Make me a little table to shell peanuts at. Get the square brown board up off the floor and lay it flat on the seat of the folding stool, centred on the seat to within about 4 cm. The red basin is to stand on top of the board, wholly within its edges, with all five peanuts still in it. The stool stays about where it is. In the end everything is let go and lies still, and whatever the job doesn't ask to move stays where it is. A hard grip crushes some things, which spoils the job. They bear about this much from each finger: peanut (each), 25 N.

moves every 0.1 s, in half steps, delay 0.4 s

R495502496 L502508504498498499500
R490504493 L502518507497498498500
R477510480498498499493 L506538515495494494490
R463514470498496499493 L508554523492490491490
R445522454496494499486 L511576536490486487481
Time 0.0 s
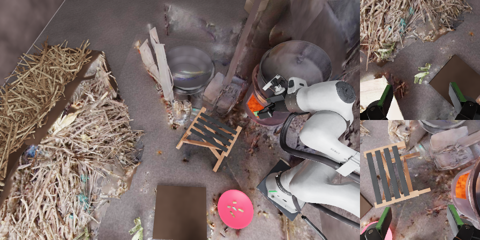C564 R590694360468588536572498569091e682652241 L436695219466587535573500568091e551652122

R430526443494492498491 L511592546488482486489
R419534432494492498483 L511610556489480482478
R409538424494490498489 L514622561487478478487
R406544419494490498482 L515628564487478478476
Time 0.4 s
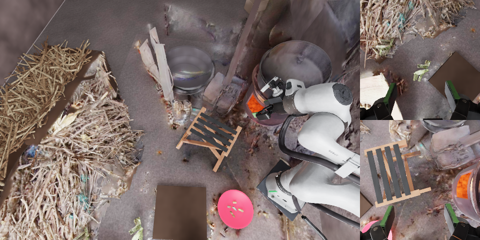C564 R588696358469588535571497570082e682652241 L437701220469589532572501569080e550650124

R405546416492490497490 L515630566486478475487
R406550415492490497481 L514632568488478476476
R408550413492490497490 L514634568488478476486
R410554413492490497482 L516634569489478474478
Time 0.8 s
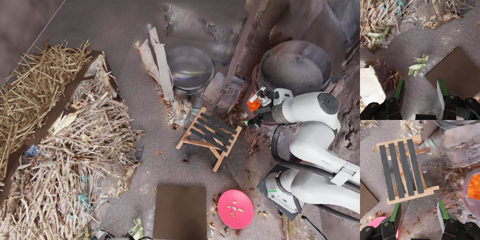C564 R577700348469590531567497574062e683650244 L440716226474594522566501575057e544641131

R412556411491490496491 L516632569489478474487
R416558409491490496485 L514632571491478476480
R418560409491490496492 L513632572491478476490
R422562407491492496487 L512636571492478474484
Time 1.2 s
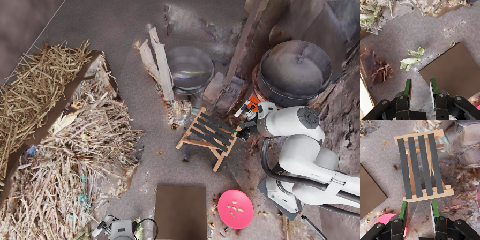C564 R564708335470592527563498578041e682646249 L443736232482598513558500581034e532631145

R425564404491492496493 L510638570494480475492
R432568401491492496490 L508642566494480478489
R437570398491492496495 L508644563496482479495
R441570398492492494490 L506646559496482482500
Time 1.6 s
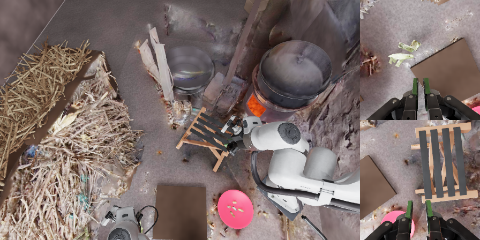C564 R554715324471593523558498581025e679641255 L446753238491599506551499586013e517625160

R445572396490492493495 L504646555498484483500
R446568402489492494492 L503642550496486485500
R448562406491492496500 L502636547498488486500
R453554420491494496495 L500618543498488489500
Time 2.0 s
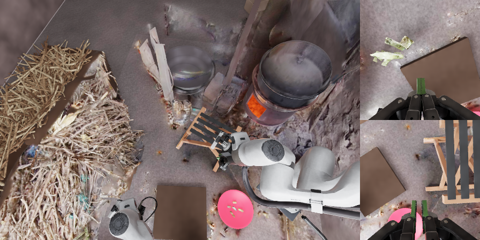C564 R545727308473595518554499584012e671635260 L448775245503600501543498590001e496626180

R458546429492496497500 L498602539499490492500
R465532444492498497500 L495576534501492496500
R469522454494498498500 L493556530501492498500
R477510470 L490532523500494500500
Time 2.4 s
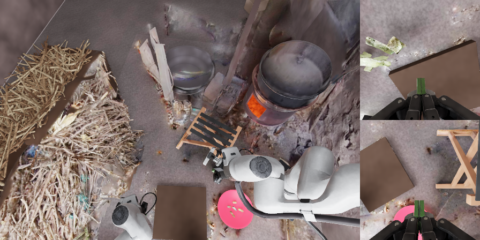C564 R539738295475596515549499587003e662630264 L450794249511599499538497593001e479635195

R482502481 L491514518
R486498489 L491504516
R488496493 L493498512
R488494493 L494498511
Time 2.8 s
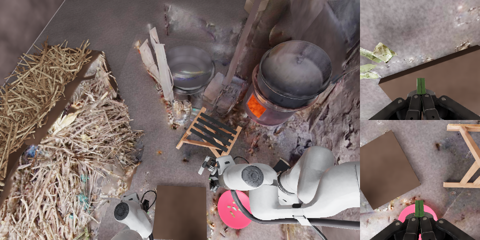C564 R536744288477597512547500588001e655628267 L451806252515599498535496593001e470643203

R489494494 L496498509
R491494496 L497498508
R494498498 L498498506
hold
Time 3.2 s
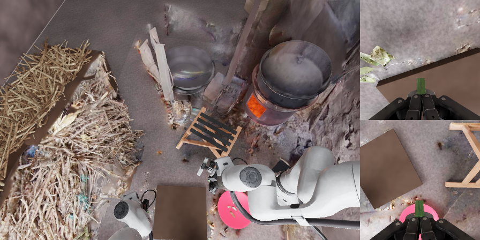C564 R535744286477597511547501588001e653627268 L450808253515599499535496594001e469645204

hold
hold
hold
hold
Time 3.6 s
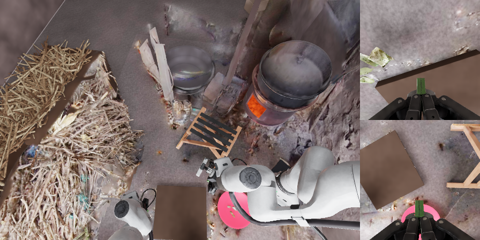C564 R534744285477597511547501588001e653627268 L450807254514599499534497594001e469645205

hold
hold
hold
R499502494497500500499e498498506
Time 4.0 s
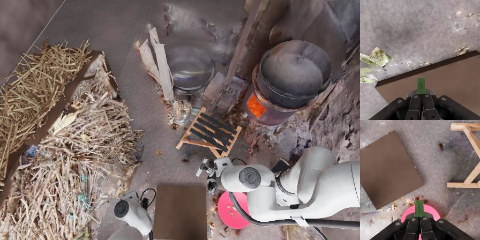C564 R534744286477597511548501588001e652627268 L450807254514599499533497594001e470645205

R493512480494498501499e484494521
R486528459489496502499e463486542
R480552433484494501499e435482566
R480582410480492497499e402480581
R485612396479492494499e365486584
R497644388480492490499e333500570
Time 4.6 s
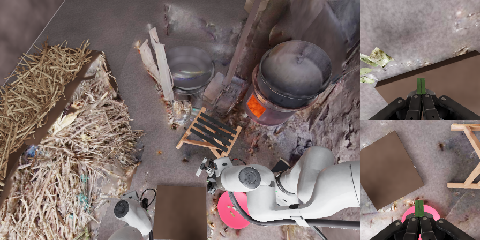C564 R533744285476597511547502588001e651627269 L450807254514599499533497594001e470645205

R512668387485490486499e310516543
R530688393492490484499e298536509
R545696406496488485499e300556473
R555694424501488486499e316572439
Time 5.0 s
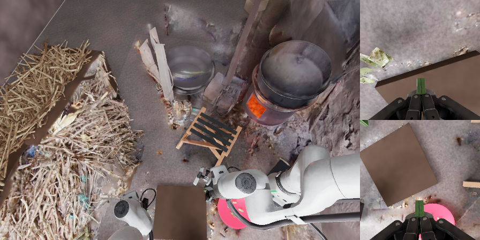C564 R531753273475597501545511589001e640625277 L450807254514599499533497594001e470645205

R561682446507486488499e342584411
R558662469512486491499e372586397
R552634487514486495499e403582395
R541604498514488498499e434570408
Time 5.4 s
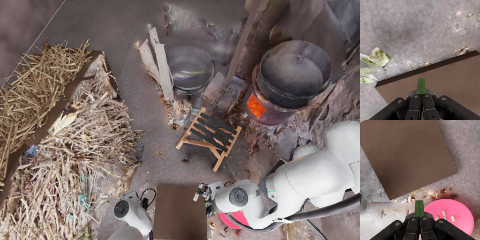C564 R536778258481598494541513590001e615628280 L450807254514599499533497594001e470645205

R524568505513488500499e460552430
R508536509509490502499e482530454
R498514509506492502499
R496502509505494504499
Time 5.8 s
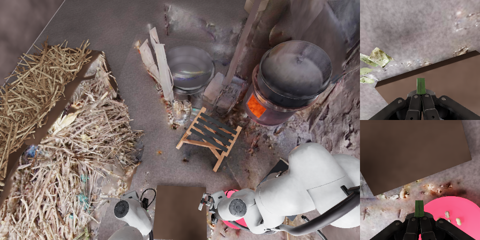C564 R545799252486599496538509592001e597638270 L450807254514599499533497594001e470645205

R497498508503494502499
R501498506504494501499
R502498504504494501499
R502498504504494501499
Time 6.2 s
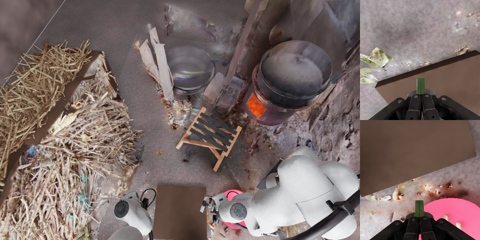C564 R548808252487599499535505593001e591645262 L450807254514599499534496594001e470645205

R504498501
R506500502
R505500504
R505500504
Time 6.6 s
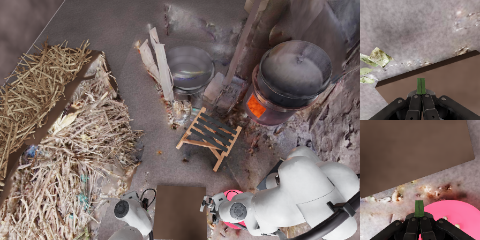C564 R547808252486599500534505594001e592645262 L450807254514599499534496594001e470645205

R505500504
R505500504
R504500501
hold
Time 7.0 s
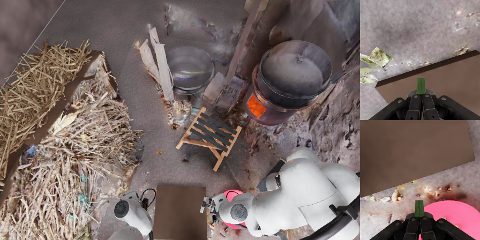C564 R547808252486599501532504595001e592645260 L450807254514599499534496594001e470645205

hold
hold
hold
R500510500 L501512498
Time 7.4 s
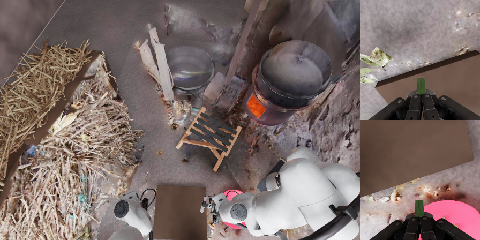C564 R547808252486599501532504595001e592645260 L450807254514599499534496594001e470645205

R500524500497500500499 L505526496
R497556500 L510558493
R491584498494502501499 L513588490
R482606497493502500499 L518612489
R476620495492502501499 L517626490
R472612491493502502499 L512618497
R470602490493504502499 L508606503
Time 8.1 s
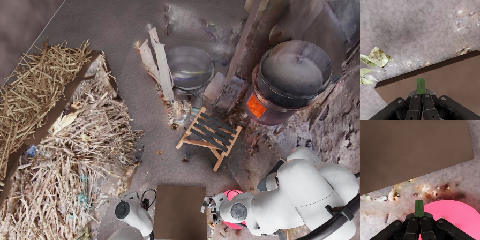C564 R549811253487599501532503595001e590647260 L451810253514599499533496594001e468647206

R472578487495504504499 L500582507
R474558485495504504499 L496564509
R478536483495502504499 L491542508
R482522484495504504499 L490528507
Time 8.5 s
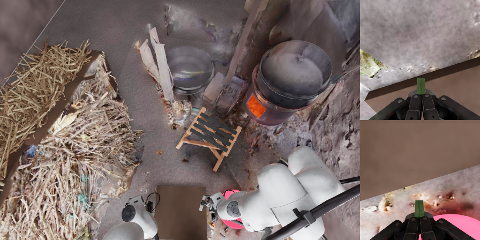C564 R548824254488599500531504595001e579659259 L455824251515599500533495594001e463656213

R485512486495504504499 L489520504
R487508488496504502499 L490516503
R488508489496504502499 L490516503
R490508490496504502499 L493516502
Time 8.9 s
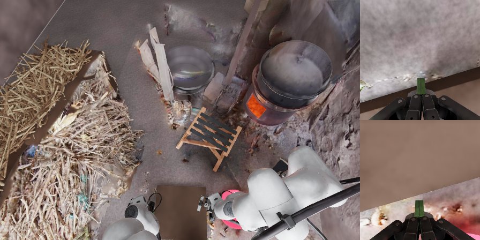C564 R546832254487599500531504595001e574667258 L456831251515599500533495594001e460663216

R493508492 L496512502
R495506496 L500508500
R497504498
hold
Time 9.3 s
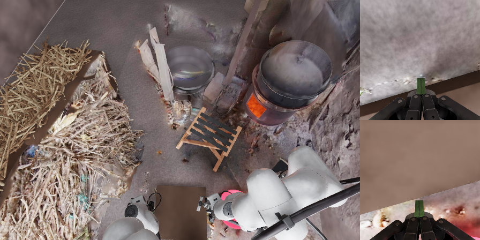C564 R546832254487599499531505595001e574668258 L455832251514599500533496594001e460664217

hold
hold
hold
hold
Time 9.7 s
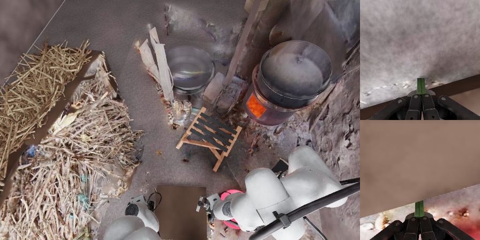C564 R545833253486599498533506594001e573669258 L455834252514599499534496594001e460665219

hold
hold
hold
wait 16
R494500501 L507500500
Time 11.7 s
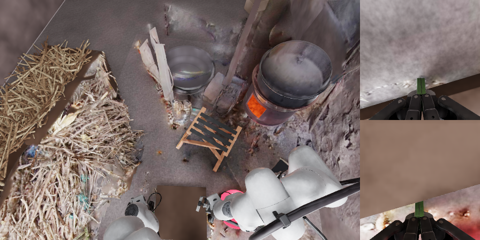C564 R544833252486599498533506594001e573669258 L455833251514599499534497594001e460665218

R487500500 L514500501
R470496500499500504499 L528502499500500497500
R453492500498500506499 L542504497498500496500
R442488501498500509499 L551504496498502493500
R429482504498500513499 L563506492496502492500
R410476503497502518499 L579506492494504488500
R392468501496502522499 L593504490492504487500
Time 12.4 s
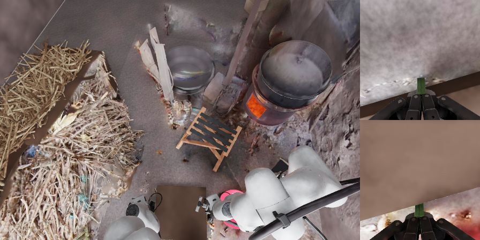C564 R543833252486599498533507594001e573669258 L456833251514599498533497594001e460665218

R370458500495502526499 L607500487492506484500
R348448499494502531499 L622496487492506481500
R348442499494502531499 L621490488492506481500
R348436499493502532499 L621484488492506481500
R350426500493502532499 L620476490490506483500
R350416500493502532499 L622466491490506483500
R352404504493504532499 L622456491490508483500
R354392505493504532499 L622448491490508483500
R352382507493504532499 L621446488490508483500
R356372509493504532499 L622448484488506483500
R357374511493504532499 L623458479486506482500
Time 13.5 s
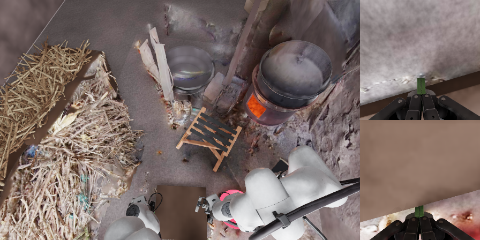C564 R543833252485599498532507594001e573669258 L456832251514599499533496594000e461664218

R356378512494504531499 L622468477487506480500
R358388513494506531499 L624480475487508480500
R358394513494506531499 L624488475487506480500
R356398515493506532499 L624492475487506480500
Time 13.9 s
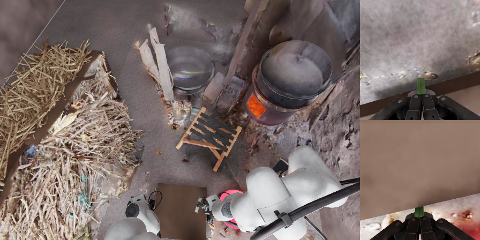C564 R542831251485599497532508595001e574667259 L456826254513599501533495594000e463659216

R356402515495506534499 L624494475487506480500
R356402515495506534499 L622494477487506480500
R355402514495506534499 L621494475487506480500
R355402514495506534499 L621494475487506480500
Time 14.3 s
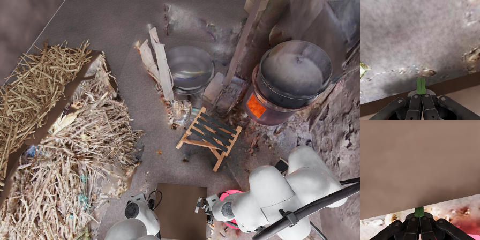C564 R542829251486599497532507595001e575665259 L456824254513599501533495594000e464657215

R354402511493506532499 L621494475487506480500
R354402511493506532499 L621494475487506480500
R354402511493504532499 L621494478487506480500
R354402511493504532499 L621494478487506480500
R358388513493504532499 L618482479486506482500
R359374515493504532499 L617470480488506483500
R364340521493502532499 L616442479488504483500
R368312526493500532499 L617416477488502486500
R372280534493498532499 L615388476488500486500
R376256542493496532499 L614368475488498486500
R378242549495494534499 L613356472488496486500
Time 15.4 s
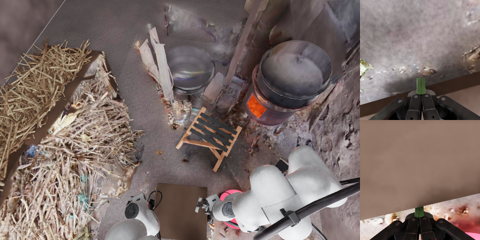C564 R542827251486599497531507595001e576662260 L456822254513599501533495594000e465655214

R380236553495492534499 L612354471487496488500
R384238555495492536499 L612356471487496488500
R388240556495492536499 L612358474487496488500
R392244554495490536499 L613360479490496487500
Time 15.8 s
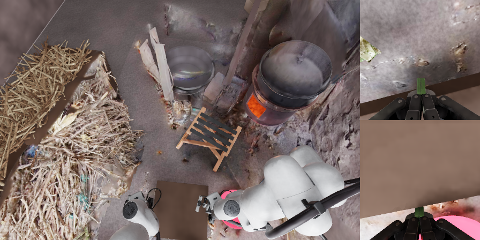C564 R542813253486599496529507596001e585650266 L456809256512599502530494595000e471646207

R394248551498490536499 L614362485491494486500
R397250550497490538499 L614362495492494487500
R401252548495490536499 L614362505494494485500
R406260555495490536499 L619364521496494485500
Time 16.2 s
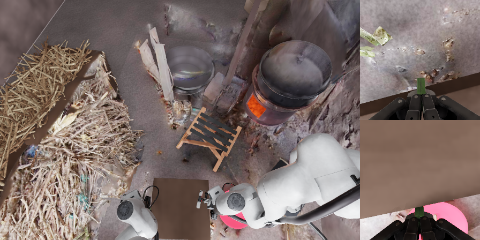C564 R542791258486599497524507597001e605633276 L456788256511599502524495597000e484633194

R412266561495490536499 L620366537498494483500
R417278570495490536499 L624372558499496482500
R421288578496490535499 L628376576500496483500
R428304589498490536499 L630386597502496481500
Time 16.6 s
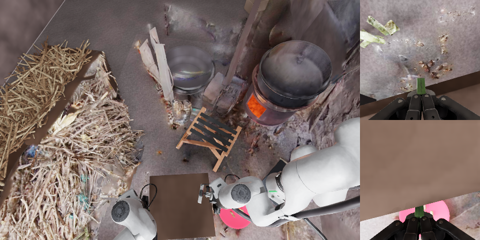C564 R542771265487599497518505598001e628625284 L456769255511599502519496598000e497626181

R432318597499490534499 L633392612503496480500
R435336604500488533499 L638404623504496478500
R440350607502488531499 L641412633506496479500
R441366608503488530499 L643422639506496479500
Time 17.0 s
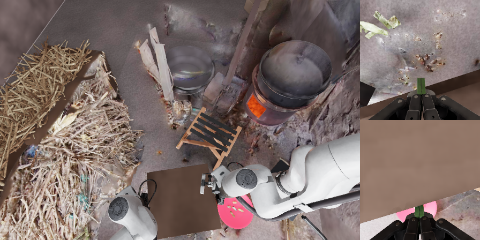C564 R543753275487599496513505599001e649624290 L459754257510599502513496599000e507624173

R444378608504486528499 L644432645506496479500
R445390606504486528499 L645444646507496478500
R446400602502486527499 L646454649506496479500
R447408598502486527499 L646462649506496479500
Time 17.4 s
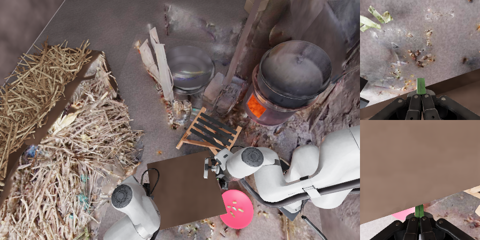C564 R546742290486599496509505599001e662627293 L463743267509600503507496600000e509624172

R448414596502486527499 L646464649506496479500
R449420592504486525499 L647466650507498480500
R450424587504484525499 L649468651509498482500
R453428582504484525499 L651466653509496482500
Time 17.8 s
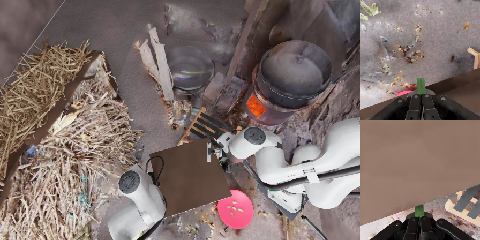C564 R550738307487599496504505600001e668629294 L469739279510599505501494600000e507624175

R454434581504484525499 L652466654510496483500
R457438578503484522499 L653464657513496482500
R458440576503484522499 L654464658513496482500
R460444573502484521499 L656462659516494482500
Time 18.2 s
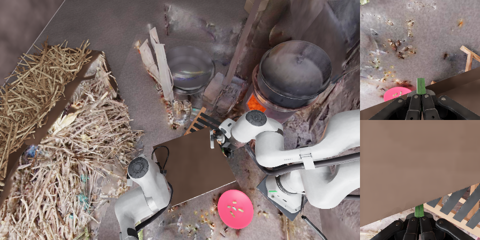C564 R554738323487599496498504600001e670630295 L475739289510599505496495600000e503626182

R460446570503484520499 L656462662516494482500
R462448567501484518499 L659460661516494482500
R465450564501484518499 L659460661517494480500
R464452561500482517499 L662458661519494482500
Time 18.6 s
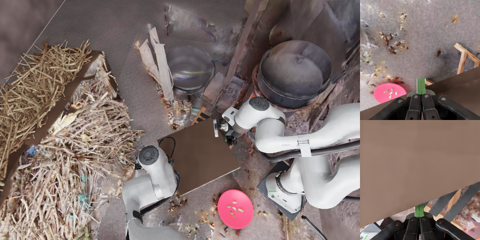C564 R560738338487599496493503600001e670630296 L483740299510599505492495600000e500628188

R467454558498482519499 L663458662519494482500
R466456555498482519499 L665456661519492482500
R466460552497482518499 L666456662520492480500
R467462548497482518499 L665456661520492480500
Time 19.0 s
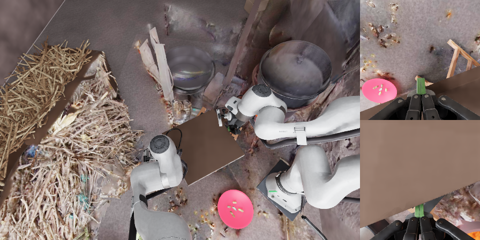C564 R565738353487599496488503599001e669630298 L490741310510599506486495599000e497630195

R463464542495482516499 L663456659520492480500
R458470536494480518499 L658460653520492480500
R453476530492480517499 L654464648519492482500
R444488515491482518499 L644474635519494482500
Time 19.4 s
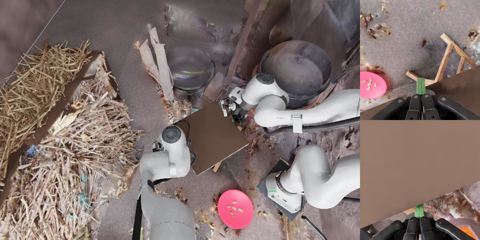C564 R572739367487599496483502599001e666629300 L500741320510599508481494598000e496634202

R436498502488482519499 L635482623518494483500
R423506482490486520499 L619490604518496483500
R411512468490488523499 L606492592519496484500
R405508456490490523499 L597490588519498484500
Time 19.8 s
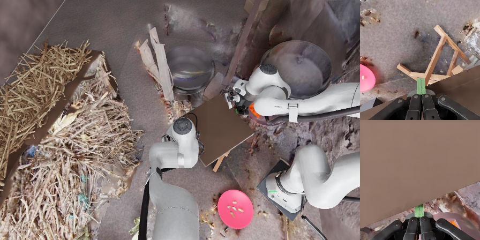C564 R580741380489599496477501597001e662628303 L510742330510599510476492597000e496638210

R404506451489492524499 L592484587522500484500
R405496446489492524499 L592476587524500485500
R406490445491494526499 L594470585524502485500
R409488444489494524499 L592468581522502487500
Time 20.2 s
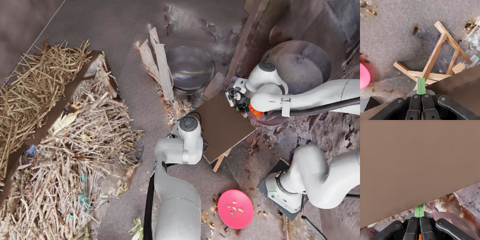C564 R582747386490599495473503596001e656628306 L514747333510599509473494596000e497642214

R412488444488494526499 L590468577522502487500
R416492445488494526499 L588472576521502486500
R418494446489494524499 L585476574520502487500
R424496448490496523499 L578480569518502489500
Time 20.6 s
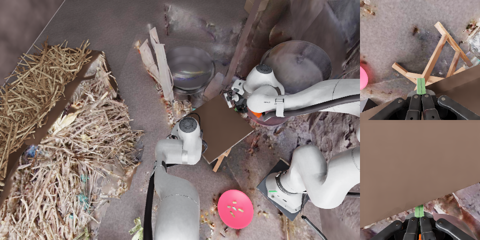C564 R582750387491599495472502596001e651627307 L514751334510599509472494596000e496643216

R431498448489496522499 L574486565517502488500
R444500455490496517499 L561490556514500491500
R456500462491496516499 L548494546512500491500
R470502473493498512499 L532498537509500494500
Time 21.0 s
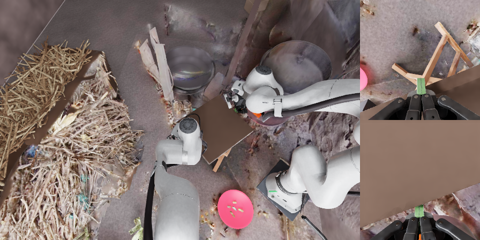C564 R582752387491599495472502596001e649627308 L514753334510599509472494596000e496644217

R484506481494498511499 L517504528506500495500
R498508493497498508499 L501504518504500498500
R510510503498500506499 L487506510503500500500
R518508509498500506499 L480508503
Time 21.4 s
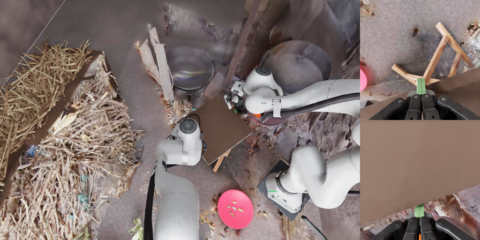C564 R582754386491599495472503596001e648627308 L514754334509599509472494596000e496644217

R523508512498500506499 L480508497
R517506508498498506499 L487506498
R508504503498498506499 L496504499
R500502500498498506499
R497500500498498506499 L503502502
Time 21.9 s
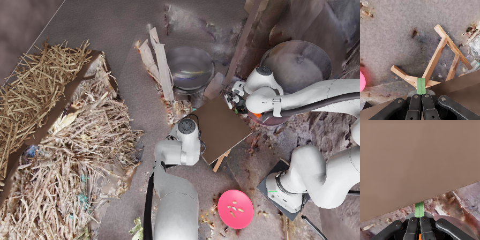C564 R584754387491599494473503596001e648627308 L512754334509599510471493595001e496644217

R497500500498498506499 L503504502
R497500500498498506499 L503504502
L504504501
L504502501
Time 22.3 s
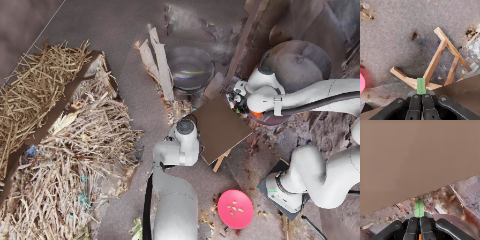C564 R585755388491599494473503596001e649627309 L510755333508599510470493595001e496644217

R496500499 L507500500
R497498498 L506500502
L504500501
hold
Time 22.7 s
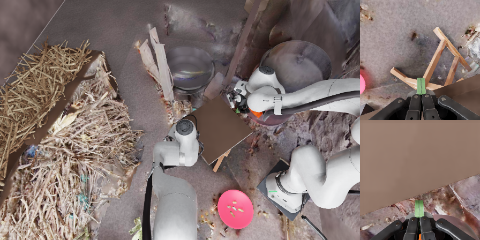C564 R586755388489599493472503596001e649627309 L510755334508599510472492596001e496644217

hold
hold
hold
hold
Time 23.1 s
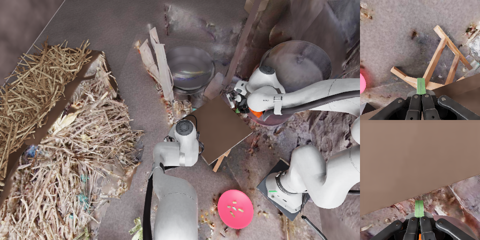C564 R585755388489599493472503596001e649627309 L510755334510599510472493596001e496644217

hold
hold
hold
R504492501 L492498491
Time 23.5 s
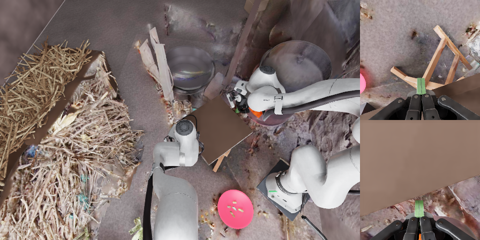C564 R585755388488599493472503596001e650627309 L510755334510599511472493596001e496644217

R504482501502500497499 L485496484
R509456502504500491499 L465492464
R513434502505502486499 L447490448
R518402499506502485499 L426486422500502500500
R522378497506504485499 L413484402502506501500
R528368479506504489499 L447498390508526503500
R532366464505504494499 L487512388512546507500
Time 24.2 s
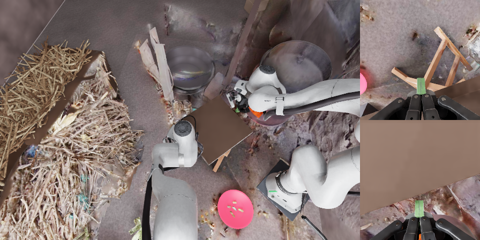C564 R585752388490599495471502596001e652627308 L508755332510599510472493596001e496642215

R533382452 L533526395515562506514
R533398450 L562534404516568505505
R527428458 L572538414519572504506
R522450467 L570540420520572503500
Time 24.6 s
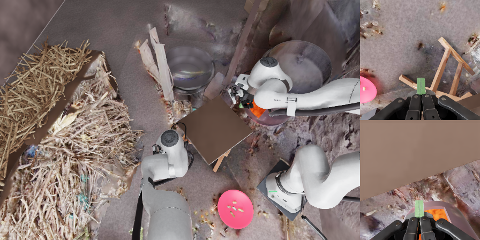C564 R587736387497600498470501595001e661628303 L497754321510599511479491597001e495637207

R516476479 L565544424520572503505
R512494487499502494499 L562546427522572501500
R509504492498502493499 L563550430522574497505
R508508493498504493499 L564552431524574495500
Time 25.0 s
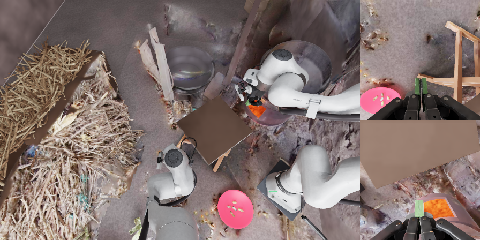C564 R590720381496600499471499596001e674632296 L505759308513598516512482598007e498632200

R506508495498504493499 L566558435523572492506
R506508495498502493499 L568562439523572490500
R505508496499502494499 L574572445522572484500
R503506500 L579578452521572478500
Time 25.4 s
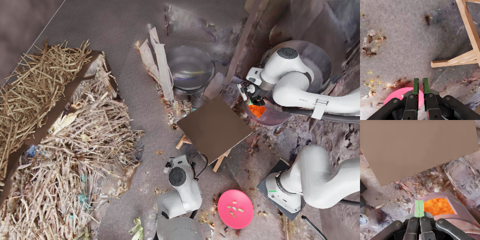C564 R591718380495600499471499596001e677633295 L514767297521596520546472584013e498631197

R502504501 L584586458522570471505
L589590464521570466505
L593598470518568459506
L598604473518566456500
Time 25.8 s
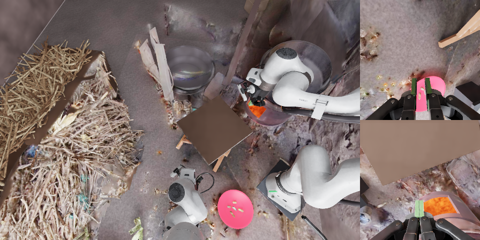C564 R592718379496600498472501596001e677633295 L522777285531593520572464559017e493633199

L594610478516564452500
L592614481514564451500
L585606486510558453505
L579598492505554456505
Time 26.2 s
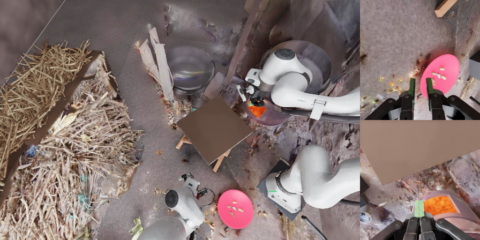C564 R592719379498600498472501596001e676632295 L530792273547588510583452528023e476644208

L568576503504542465500
L556556509503532472500
L540532520503522482500
L526512522504514488500
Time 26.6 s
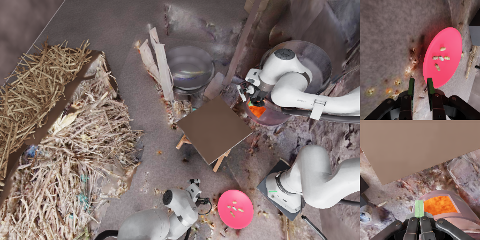C564 R592719379498600498472501596001e676632295 L540808264564577496577436500027e460664217

L518500523503508492500
L513494522502506494500
L511494518501506496500
L511494518501506496500
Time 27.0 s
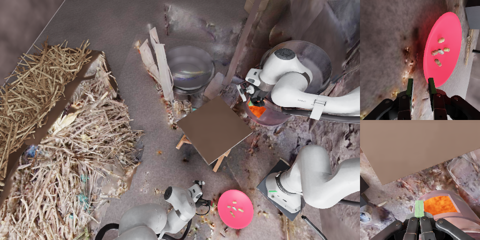C564 R592719379498600498472501596001e676632295 L546818262571569486568428489029e457677223

L511496518
L510496513
L510498507
L508498503
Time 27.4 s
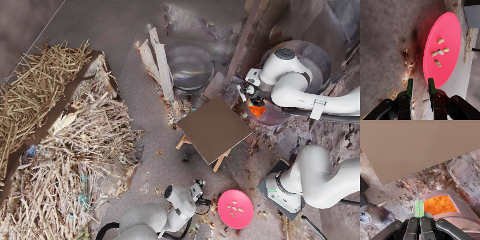C564 R592719379498600499472501596001e676632295 L547818263572568485567427487029e457679224

L504496501
L502496501
hold
hold
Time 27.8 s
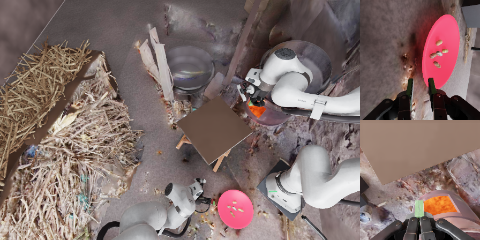C564 R592718379498600499472501596001e676632295 L547818265572567484566426485029e457680224

hold
hold
hold
hold
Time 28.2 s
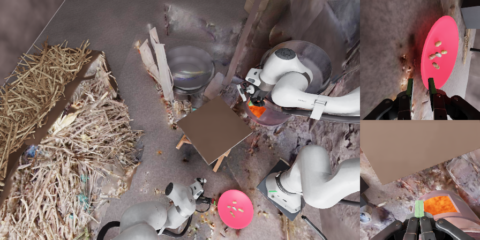C564 R592718379497600499472501596001e676632295 L548818265573567484566426486029e457680224

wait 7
L505506496
L511514498
L527530498
L540548500
L551558498
L553568500
L549564502
L543560502
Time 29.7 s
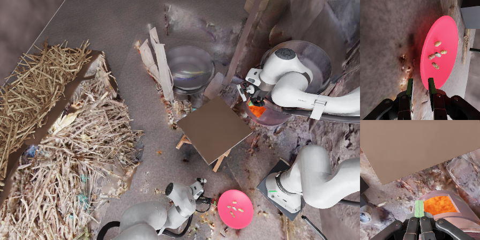C564 R592718379497600499472501596001e676632295 L549818264573567484565426486029e457681225

L532548504
L522538504
L511532506
L505526506
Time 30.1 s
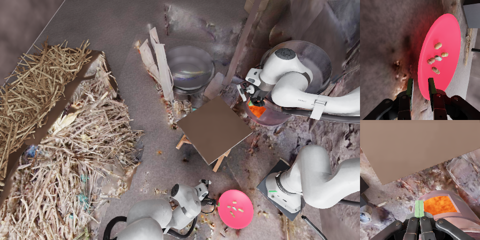C564 R592718379497600499472501596001e676632295 L556822263573567483565425486029e460686228

L502524507
L501524506
L501524506
L501524506
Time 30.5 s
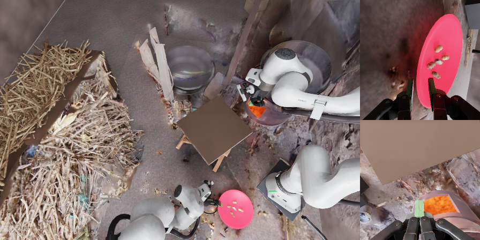C564 R592718379497600499472501596001e676632295 L560825262573566484565425486029e461690231

L502522504
L503516502
L503508502
hold
hold
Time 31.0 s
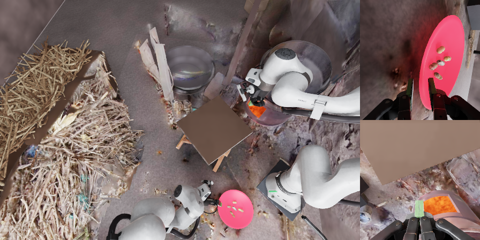C564 R592718379497600499472501596001e676632295 L560826263573567484565425486029e461691231

L497498500
L497496498
L497496498
L497496498
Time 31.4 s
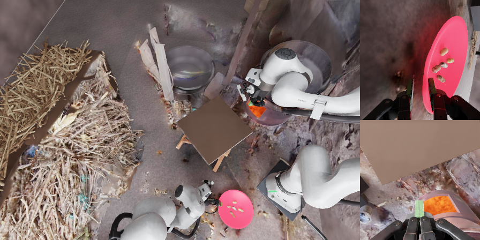C564 R592718379497600499472501596001e676632295 L560829263572567485566426486029e462693232

L497496498
L498496499
L498496499
L498496499
L497496498
L498496499
L500496497
L500496497
L500496497
L500496497
L506496495500500497471
L512496494500500497471
L511496496499500494474
L508498499499500494485
L506500499499500494488
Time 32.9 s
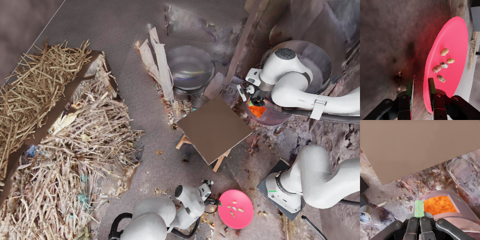C564 R592718379497600499472501596001e676632295 L560829264572567485566426486029e462693232

L506502499499500494488
L504498501498500489489
L504492501498500486490
L499474504497500480490
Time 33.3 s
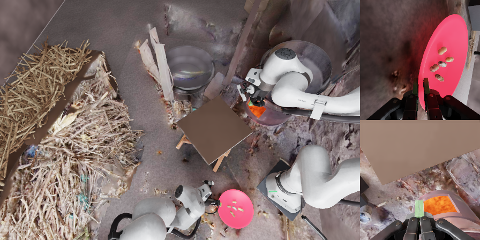C564 R592718379497600499472501596001e676632295 L561828263573566484565425486012e462692231

L497458510498500476490
L496454515501500478490
L495456516503500482490
L500470513504500488491
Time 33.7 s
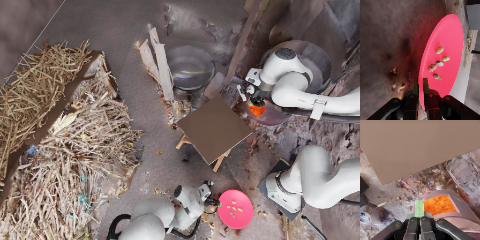C564 R592718379497600499472501596001e676632295 L561827262575564483563423488011e460692230

L507480508504502491491
L510486503505504494491
L512490501504504495491
L510492503504504495491
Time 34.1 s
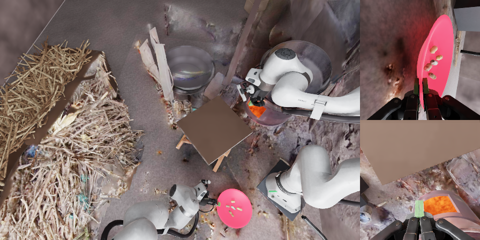C564 R592718379497600499472501596001e676632295 L558821263580558483557419491009e455692227

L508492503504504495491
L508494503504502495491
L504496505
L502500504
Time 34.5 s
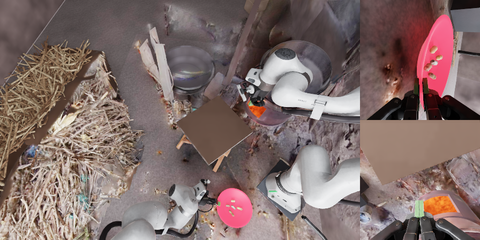C564 R592718379498600499472501596001e676632295 L559820263580557483556418491009e454692226

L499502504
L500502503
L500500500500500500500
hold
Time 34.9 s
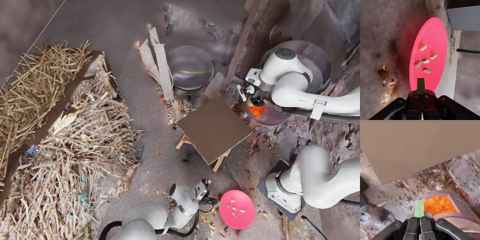C564 R592718379498600499472501596001e676632295 L560819263581556482555417488000e454692226

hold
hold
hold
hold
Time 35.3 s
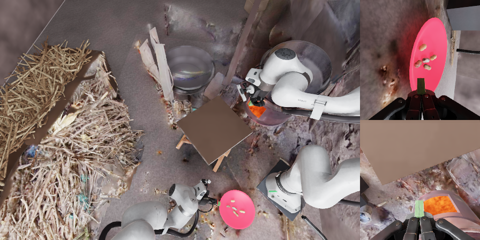C564 R592718379498600499472501596001e676632295 L559819263581556483555417488000e454692225

L499504502499500502514
L497508500500500503509
L494518501501498506524
L490528500501498508515
L493542500502498511516
L497552500502498514506
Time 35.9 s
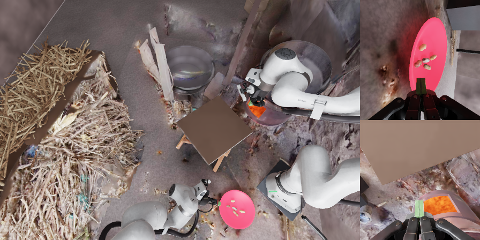C564 R592718379498600499472501596001e676632295 L559819263581556483554417488007e454692225

L511552498502500514500
L521550498503500512500
L528544499503500510500
L531540498501498508500
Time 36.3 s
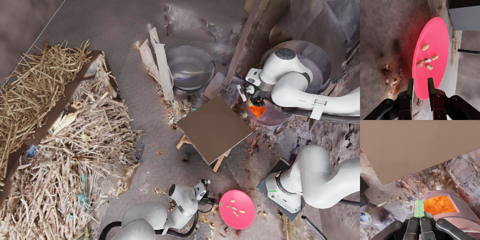C564 R592718379498600499472501596001e676632295 L558820263580557483556418488028e454692226

L526536499501498506500
L520532500499496504500
L509526502499496504500
L502522504498496506500
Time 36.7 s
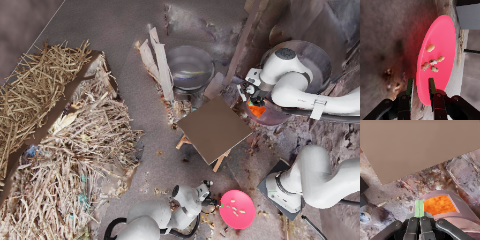C564 R592718379497600499472501596001e676632295 L562825262578560483558420487029e457695229

L496520505500496507500
L496518505500496507500
L495518504500498507500
L496518502500498507500
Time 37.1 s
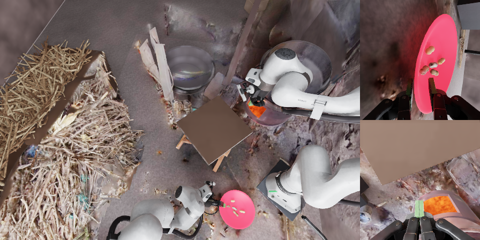C564 R592718379497600499472501596001e676632295 L565827261578560483558420486029e459697230

L498514503
L499510502
L499504502
hold
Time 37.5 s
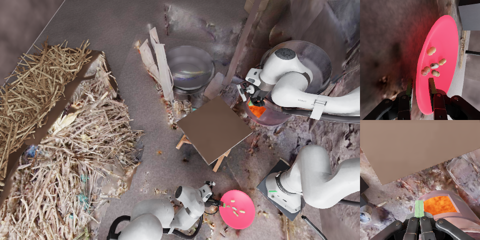C564 R592718379497600499472501596001e676632295 L565827262578560484559420487029e459698231

hold
hold
hold
hold
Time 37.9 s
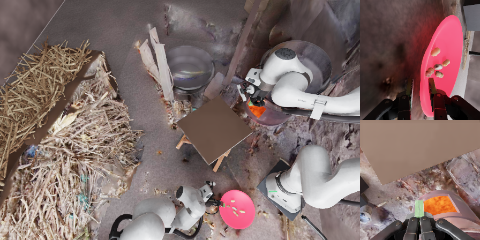C564 R592718379497600499472501596001e676632295 L565829262577562484561422487029e461698232

L500498500500500497471
L500496500500500497471
L500496500499500494474
L501496498499500494484
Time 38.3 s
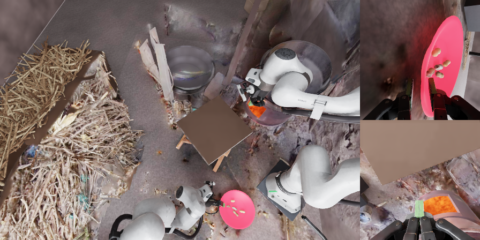C564 R592718379497600499472501596001e676632295 L565829262577562484561422487029e461698232

L501496498499500492490
L501496498499500492490
L502490501500500493490
L502486501502500494490
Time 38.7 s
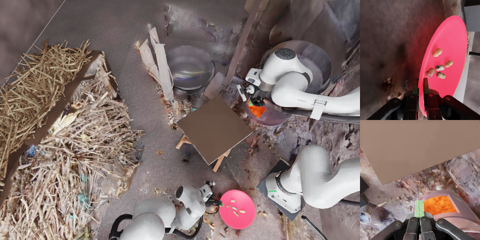C564 R592718379497600499472501596001e676632295 L565829262577562484561422488011e460698231

L498466503502502494490
L495448506502502491490
L492442504502504491490
L487444500500504493490
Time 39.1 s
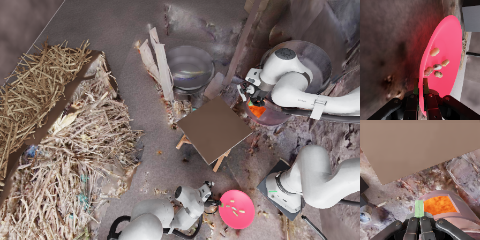C564 R592718379497600499472501596001e676632295 L565829262578560484559420490010e459699230

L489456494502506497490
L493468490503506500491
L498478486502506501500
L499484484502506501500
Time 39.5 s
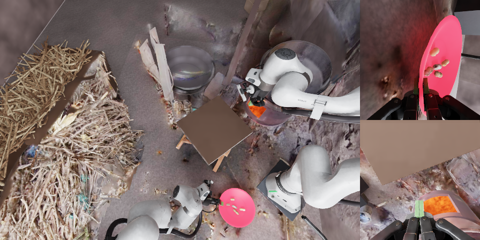C564 R592718379497600499472501596001e676632295 L564825264581556485556417491009e456698228

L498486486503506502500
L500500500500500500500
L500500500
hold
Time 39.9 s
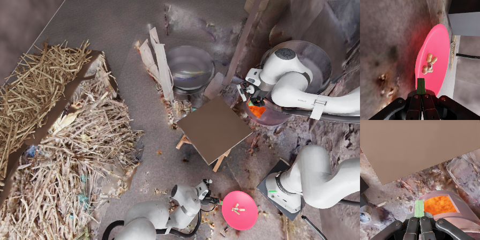C564 R592718379497600499472501596001e676632295 L563822265582555485554416491000e454697227

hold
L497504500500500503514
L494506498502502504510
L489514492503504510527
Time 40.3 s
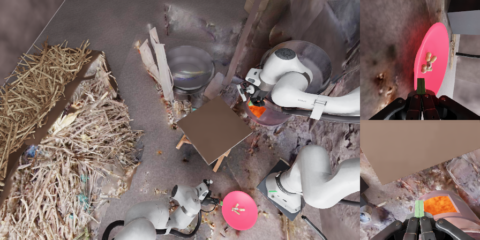C564 R592718379497600499472501596001e676632295 L563821264582555484554416491000e454697227

L484520488504504515517
L492532487506504519516
L502540487506504522506
L518538486504504518500
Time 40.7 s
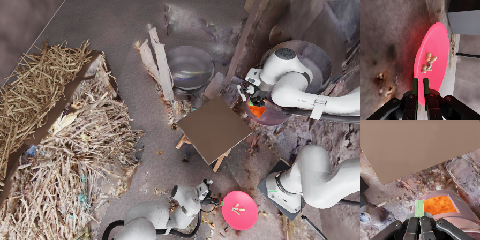C564 R592718379497600499472501596001e676632295 L563821264582555484554416491013e454697227

L530534487502504514500
L527528490500502510500
L525526494500500507500
L514522498498496506500
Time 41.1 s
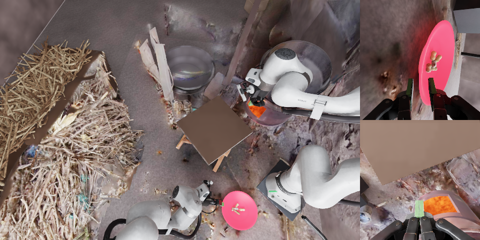C564 R592718379497600499472501596001e676632295 L563824263579559485558419489029e457696228

L507520500499496504500
L503520502499494504500
L503518502499494504500
L503518502498494503500
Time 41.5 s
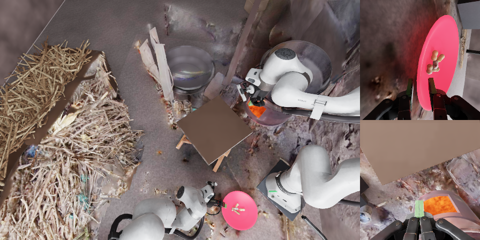C564 R592718379497600499472501596001e676632295 L567826261577562483560421485029e461696231

L504516501498496503500
L506514499
L506510502
L505506504
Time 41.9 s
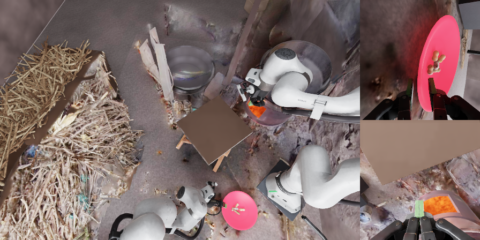C564 R592718379497600499472501596001e676632295 L567827261577562484560422485029e461696232

L501504506
L498502506
L498500503
hold
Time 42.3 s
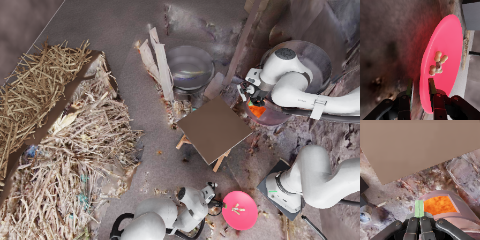C564 R592718379497600499472501596001e676632295 L568828260576563484561422487029e461697232

hold
hold
L501498498500500500471
L501498498500500500471
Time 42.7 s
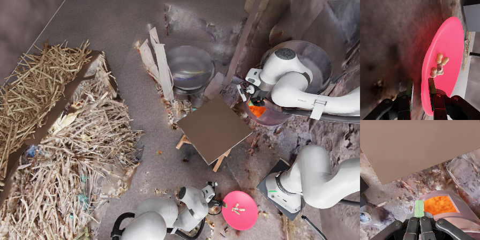C564 R592718379497600499472501596001e676632295 L568829261576563484562423487029e462698233

L500498497500500500474
L500498497500500500485
L497502500500500500491
L496502499500500500491
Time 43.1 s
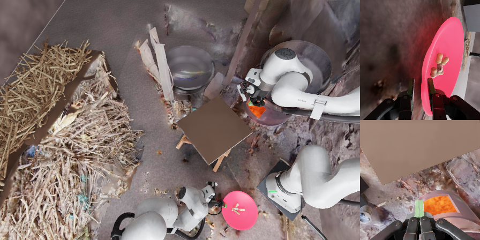C564 R592718379497600499472501596001e676632295 L568829261576563484562423487021e462698233

L496502499500500500491
L496502499
L496502499
L496502499
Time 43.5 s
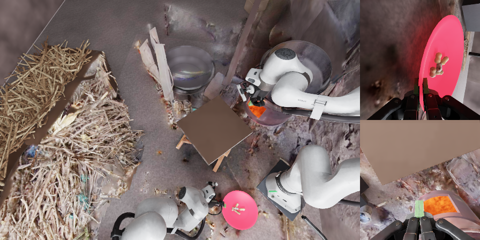C564 R592718379497600499472501596001e676632295 L568828261576563484561422487009e462698232

L496502499
L496502499
L496502499
L496502499
L496502499
L496502499
L496502499
L496502499
L496502499
L496500499500500497491
L494498501499500494491
L494494501497500490492
L493492500498500486492
L492490501498498486492
L493490502499498484492
L495490504501500486492
L498490503503500490492
L500492503504502491493
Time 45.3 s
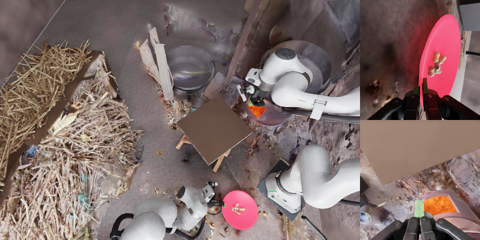C564 R592718379497600499472501596001e676632295 L568827261578560483559420489008e461698232

L503490502505502494493
L503490502505504494493
L503490502505502494493
L503492502504502495493
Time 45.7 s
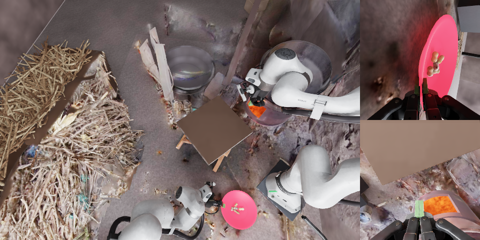C564 R592718379497600499472501596001e676632295 L567827261580557483557418491008e458700230

L503494502
L502496501
hold
hold
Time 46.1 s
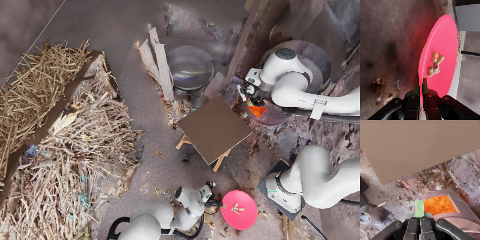C564 R592718379497600499472501596001e676632295 L567827261581556483555417489008e458700230

hold
hold
hold
L496498499
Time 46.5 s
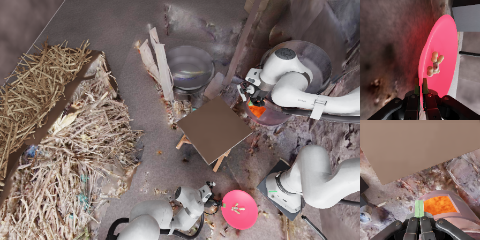C564 R592718379497600499472501596001e676632295 L568826261582555483554417489008e457701229

L493492500
L484482501
L477474500
L470466500
L462460497
L466462492
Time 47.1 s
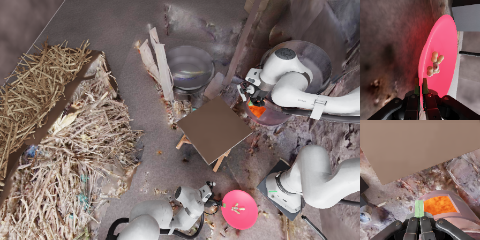C564 R592718379497600499472501596001e676632295 L568826261582555483554417488007e457701229

L471466488
L478476486498502506493
L485484486496502505493
L488488486496502505493
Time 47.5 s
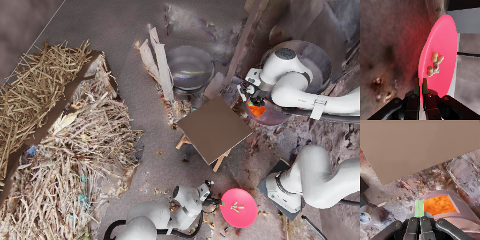C564 R592718379497600499472501596001e676632295 L566823263583554484552416489007e455700227

L491490488496502505493
L491492488496502505493
L490492490496502505493
L490492490496500505493
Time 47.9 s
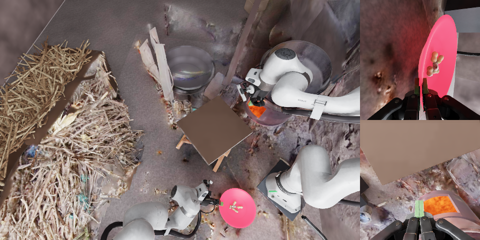C564 R592718379497600499472501596001e676632295 L563820263583554484552416488007e453696226

L490494493
L494498495
hold
hold
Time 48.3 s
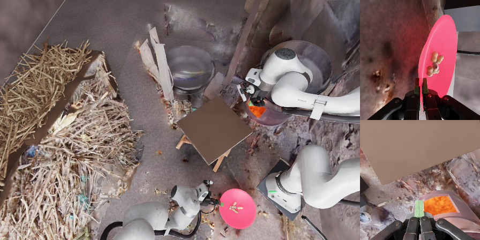C564 R592718379497600499472501596001e676632295 L563820262583554484552416488007e453695226

L502504501
L502504501
L502504501
L502504501
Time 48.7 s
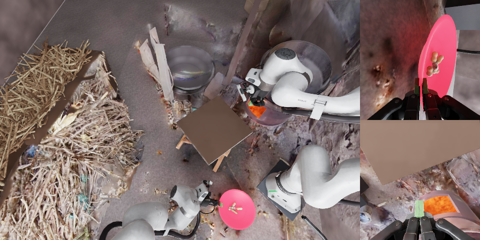C564 R592718379497600499472501596001e676632295 L562819262582555483554417489007e454693226

L502504501
L503504502
L503502502
L503502502
L503502502
L503502502
L503502502
L503502502
L503502502
L503502502
L503502502
L502502504
L501502506
L499502504
hold
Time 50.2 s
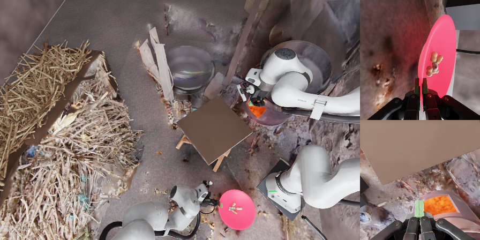C564 R592718379497600499472501596001e676632295 L562819261582555483554416490007e454693226

hold
hold
hold
L498484503
L492468507502498501493
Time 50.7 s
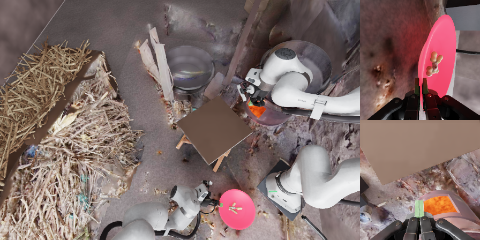C564 R592718379497600499472501596001e676632295 L562819262582555483554417489007e454693226

L485434514
L475404516500496503493
L461362518498494503493
L449334514496492505493
L441314508494494505493
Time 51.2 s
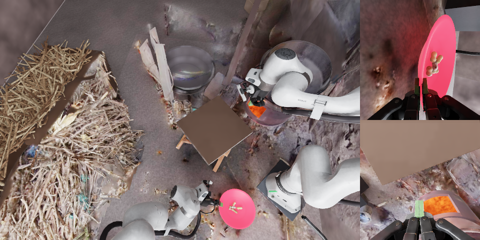C564 R592718379497600499472501596001e676632295 L562819262582555484554416489007e454694226

L436310502491494508493
L435312496490494510493
L436318495490494513493
L437326498490492513493
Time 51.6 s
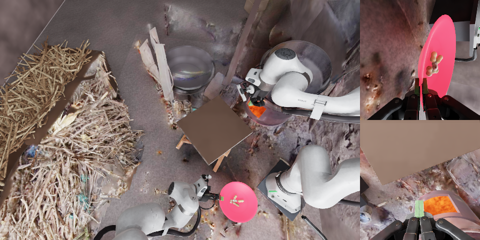C564 R592718379497600499472501596001e676632295 L560801271584553490552415489007e451682219

L438334503489492514493
L437348518489488514493
L436360535488484513493
L436380562488480513493
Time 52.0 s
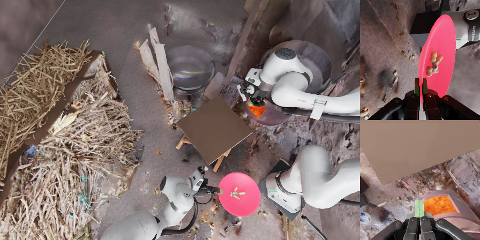C564 R592718379497600499472501596001e676632295 L554771277586551495550414491007e450663205

L436394585489476512493
L440416610490472510493
L445434624490470507493
L449458634490468507493
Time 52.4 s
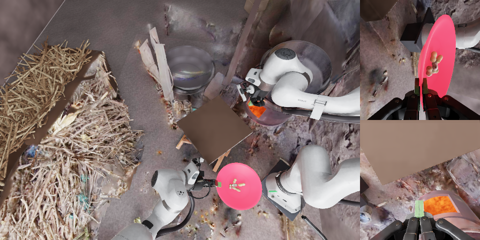C564 R592718379497600499472501596001e676632295 L546746284586552501552415495007e454649191

L453480647489466504493
L455498656491464506493
L459506662492464504493
L461508666493464502493
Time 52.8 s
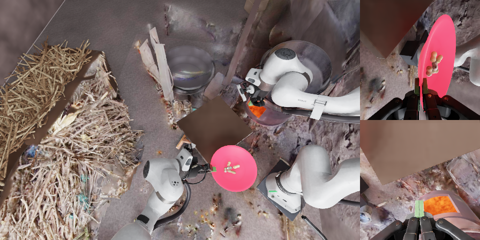C564 R592718379497600499472501596001e676632295 L539732300584553512553415503007e459644190

L461510668493462500493
L464520658494464498493
L464530648494466498493
L470544607494476498493
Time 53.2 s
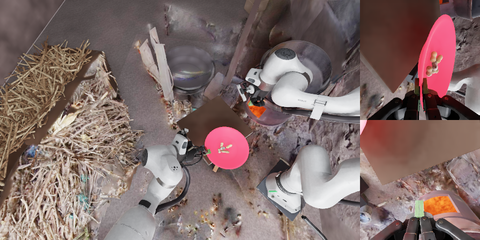C564 R592718379497600499472501596001e676632295 L534731322580556524554417513007e463647200

L473554572494484498493
L477554540493490500493
L475550524493492502493
L476538515495494504493
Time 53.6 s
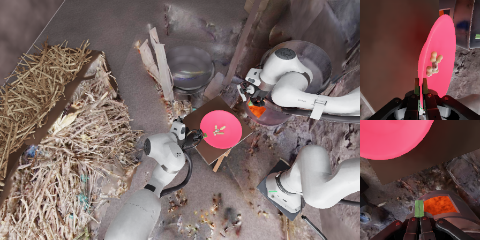C564 R592718379497600499472501596001e676632295 L531734343575556536551417522007e466653212

L477528510496496505493
L478518509496496505522
L478512509498498506522
L478510509498498506521
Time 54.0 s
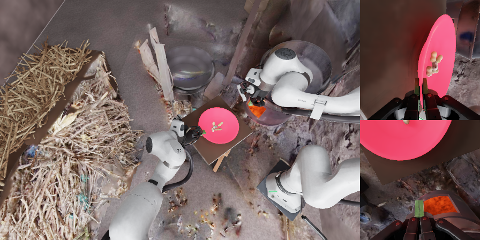C564 R592718379497600499472501596001e676632295 L531740349574555539549416525007e466658218

L480510507498498506511
L478512506496498505500
L482512504496498505500
L488508503
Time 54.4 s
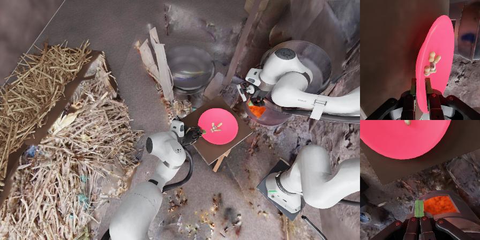C564 R592718379497600499472501596001e676632295 L531742350574555539548416526023e466660218

L496504502
hold
hold
hold
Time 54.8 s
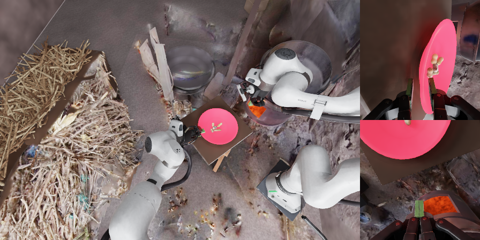C564 R592718379497600499472501596001e676632295 L528743350573557539550418526029e466660219

hold
L492494494
L484488491
L466472479
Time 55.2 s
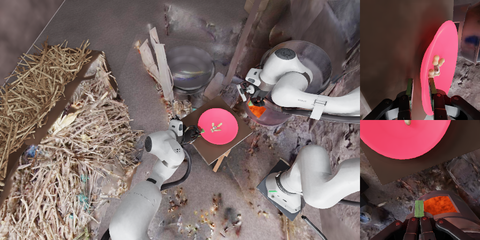C564 R592718379497600499472501596001e676632295 L528743351572557539550418527029e466660219

L448458466
L435432454
L428412443
L442418441
L459434444
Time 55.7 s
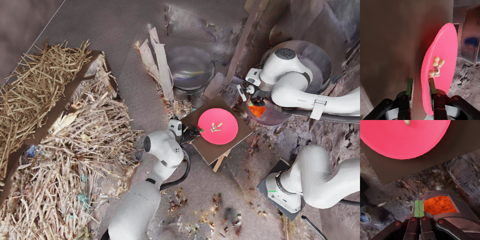C564 R592718379497600499472501596001e676632295 L526742351572557540550418527029e465660218

L485460454
L503478462
L511490468
L510492473
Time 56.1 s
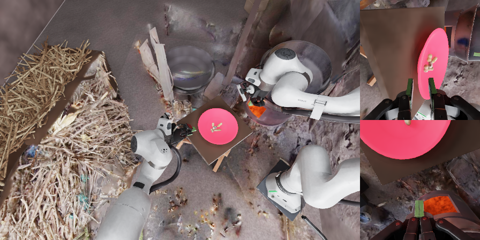C564 R592718379497600499472501596001e676632295 L514732348572556540550417526029e463655212

L508492476
L507490478
L506492479
L503494482
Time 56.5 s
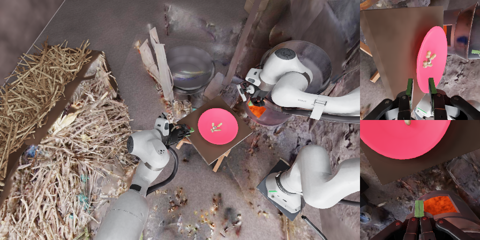C564 R592718379497600499472501596001e676632295 L513729346572558539551418526029e463652208

L500496490
L499498494
hold
hold
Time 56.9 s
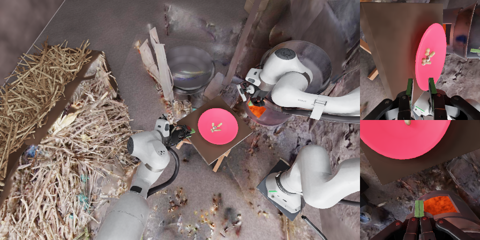C564 R592718379497600499472501596001e676632295 L513728344572557539550418528029e464651207

L502500504
L501500506
L501500506
L501500506
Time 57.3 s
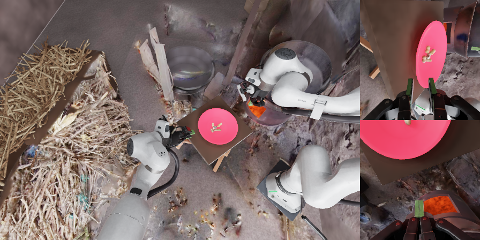C564 R592718379497600499472501596001e676632295 L513728342572558539551418528029e464649206

L501500506
L501500506
L501500506
L501500506
L501500506
L501500506
L501500506
L501500506
L502500504
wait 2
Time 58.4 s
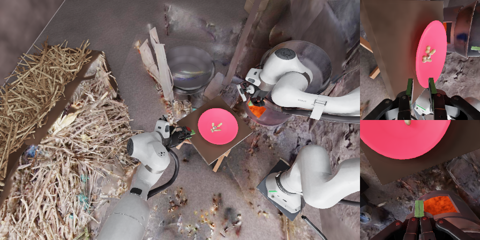C564 R592718379497600499472501596001e676632295 L513728342572558539551418527029e464649206

hold
hold
hold
R500500500500500500540 L498500499500500500540
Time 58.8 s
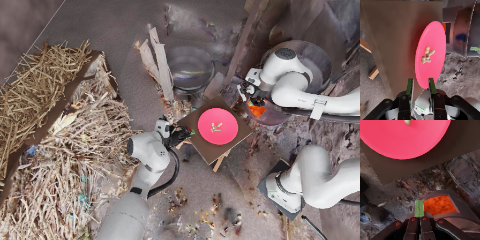C564 R592718379497600499472501596001e676632295 L514728343572557539550418527029e464650207

R500500500500500500540 L498500499500500500540
R500500500500500500540 L498500499500500500540
R500500500500500500540 L498500499500500500540
R500500500500500500540 L498500499500500500539
R500500500500500500540 L498500499500500500529
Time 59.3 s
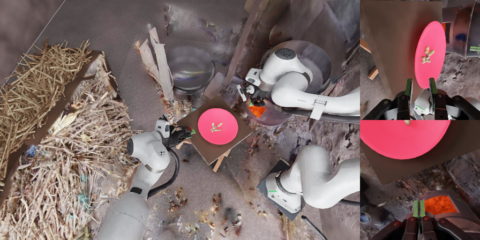C564 R592718379497600499472501596010e676632295 L514728343572557539550418527037e464650207

R500500500500500500540 L498500499500500500519
R500500500500500500538 L498500499500500500509
R500500500500500500529
R500500500500500500520
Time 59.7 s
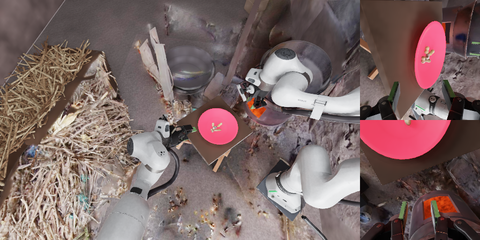C564 R592718379497600499472501596048e676632295 L514728343572557539550418527077e464650207

R500500500500500500510
hold
hold
hold
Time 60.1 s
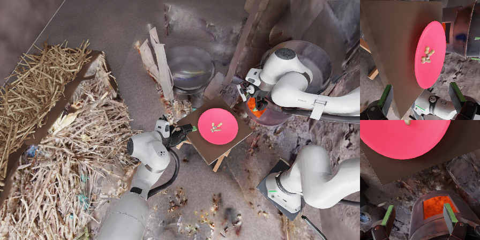C564 R592718379497600499472501596086e676632295 L514728343572557539550418527091e464650207

hold
hold
hold
hold
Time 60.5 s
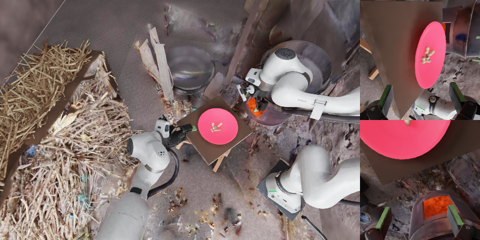C564 R592718379497600499472501596091e676632295 L513728343572557539550418527091e464650207

hold
hold
hold
hold
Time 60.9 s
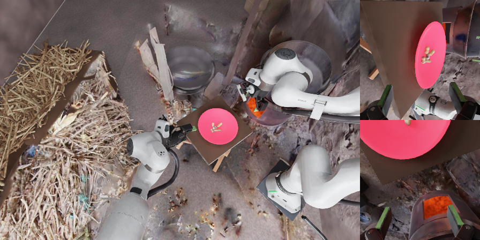C564 R592718379497600499472501596091e676632295 L513728343572557539550418527091e464650207

hold
hold
hold
hold
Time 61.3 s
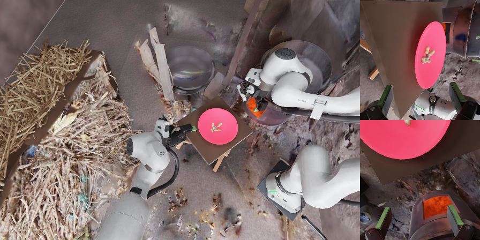C564 R592718379497600499472501596091e676632295 L513728343572557539550418527091e464650207

done
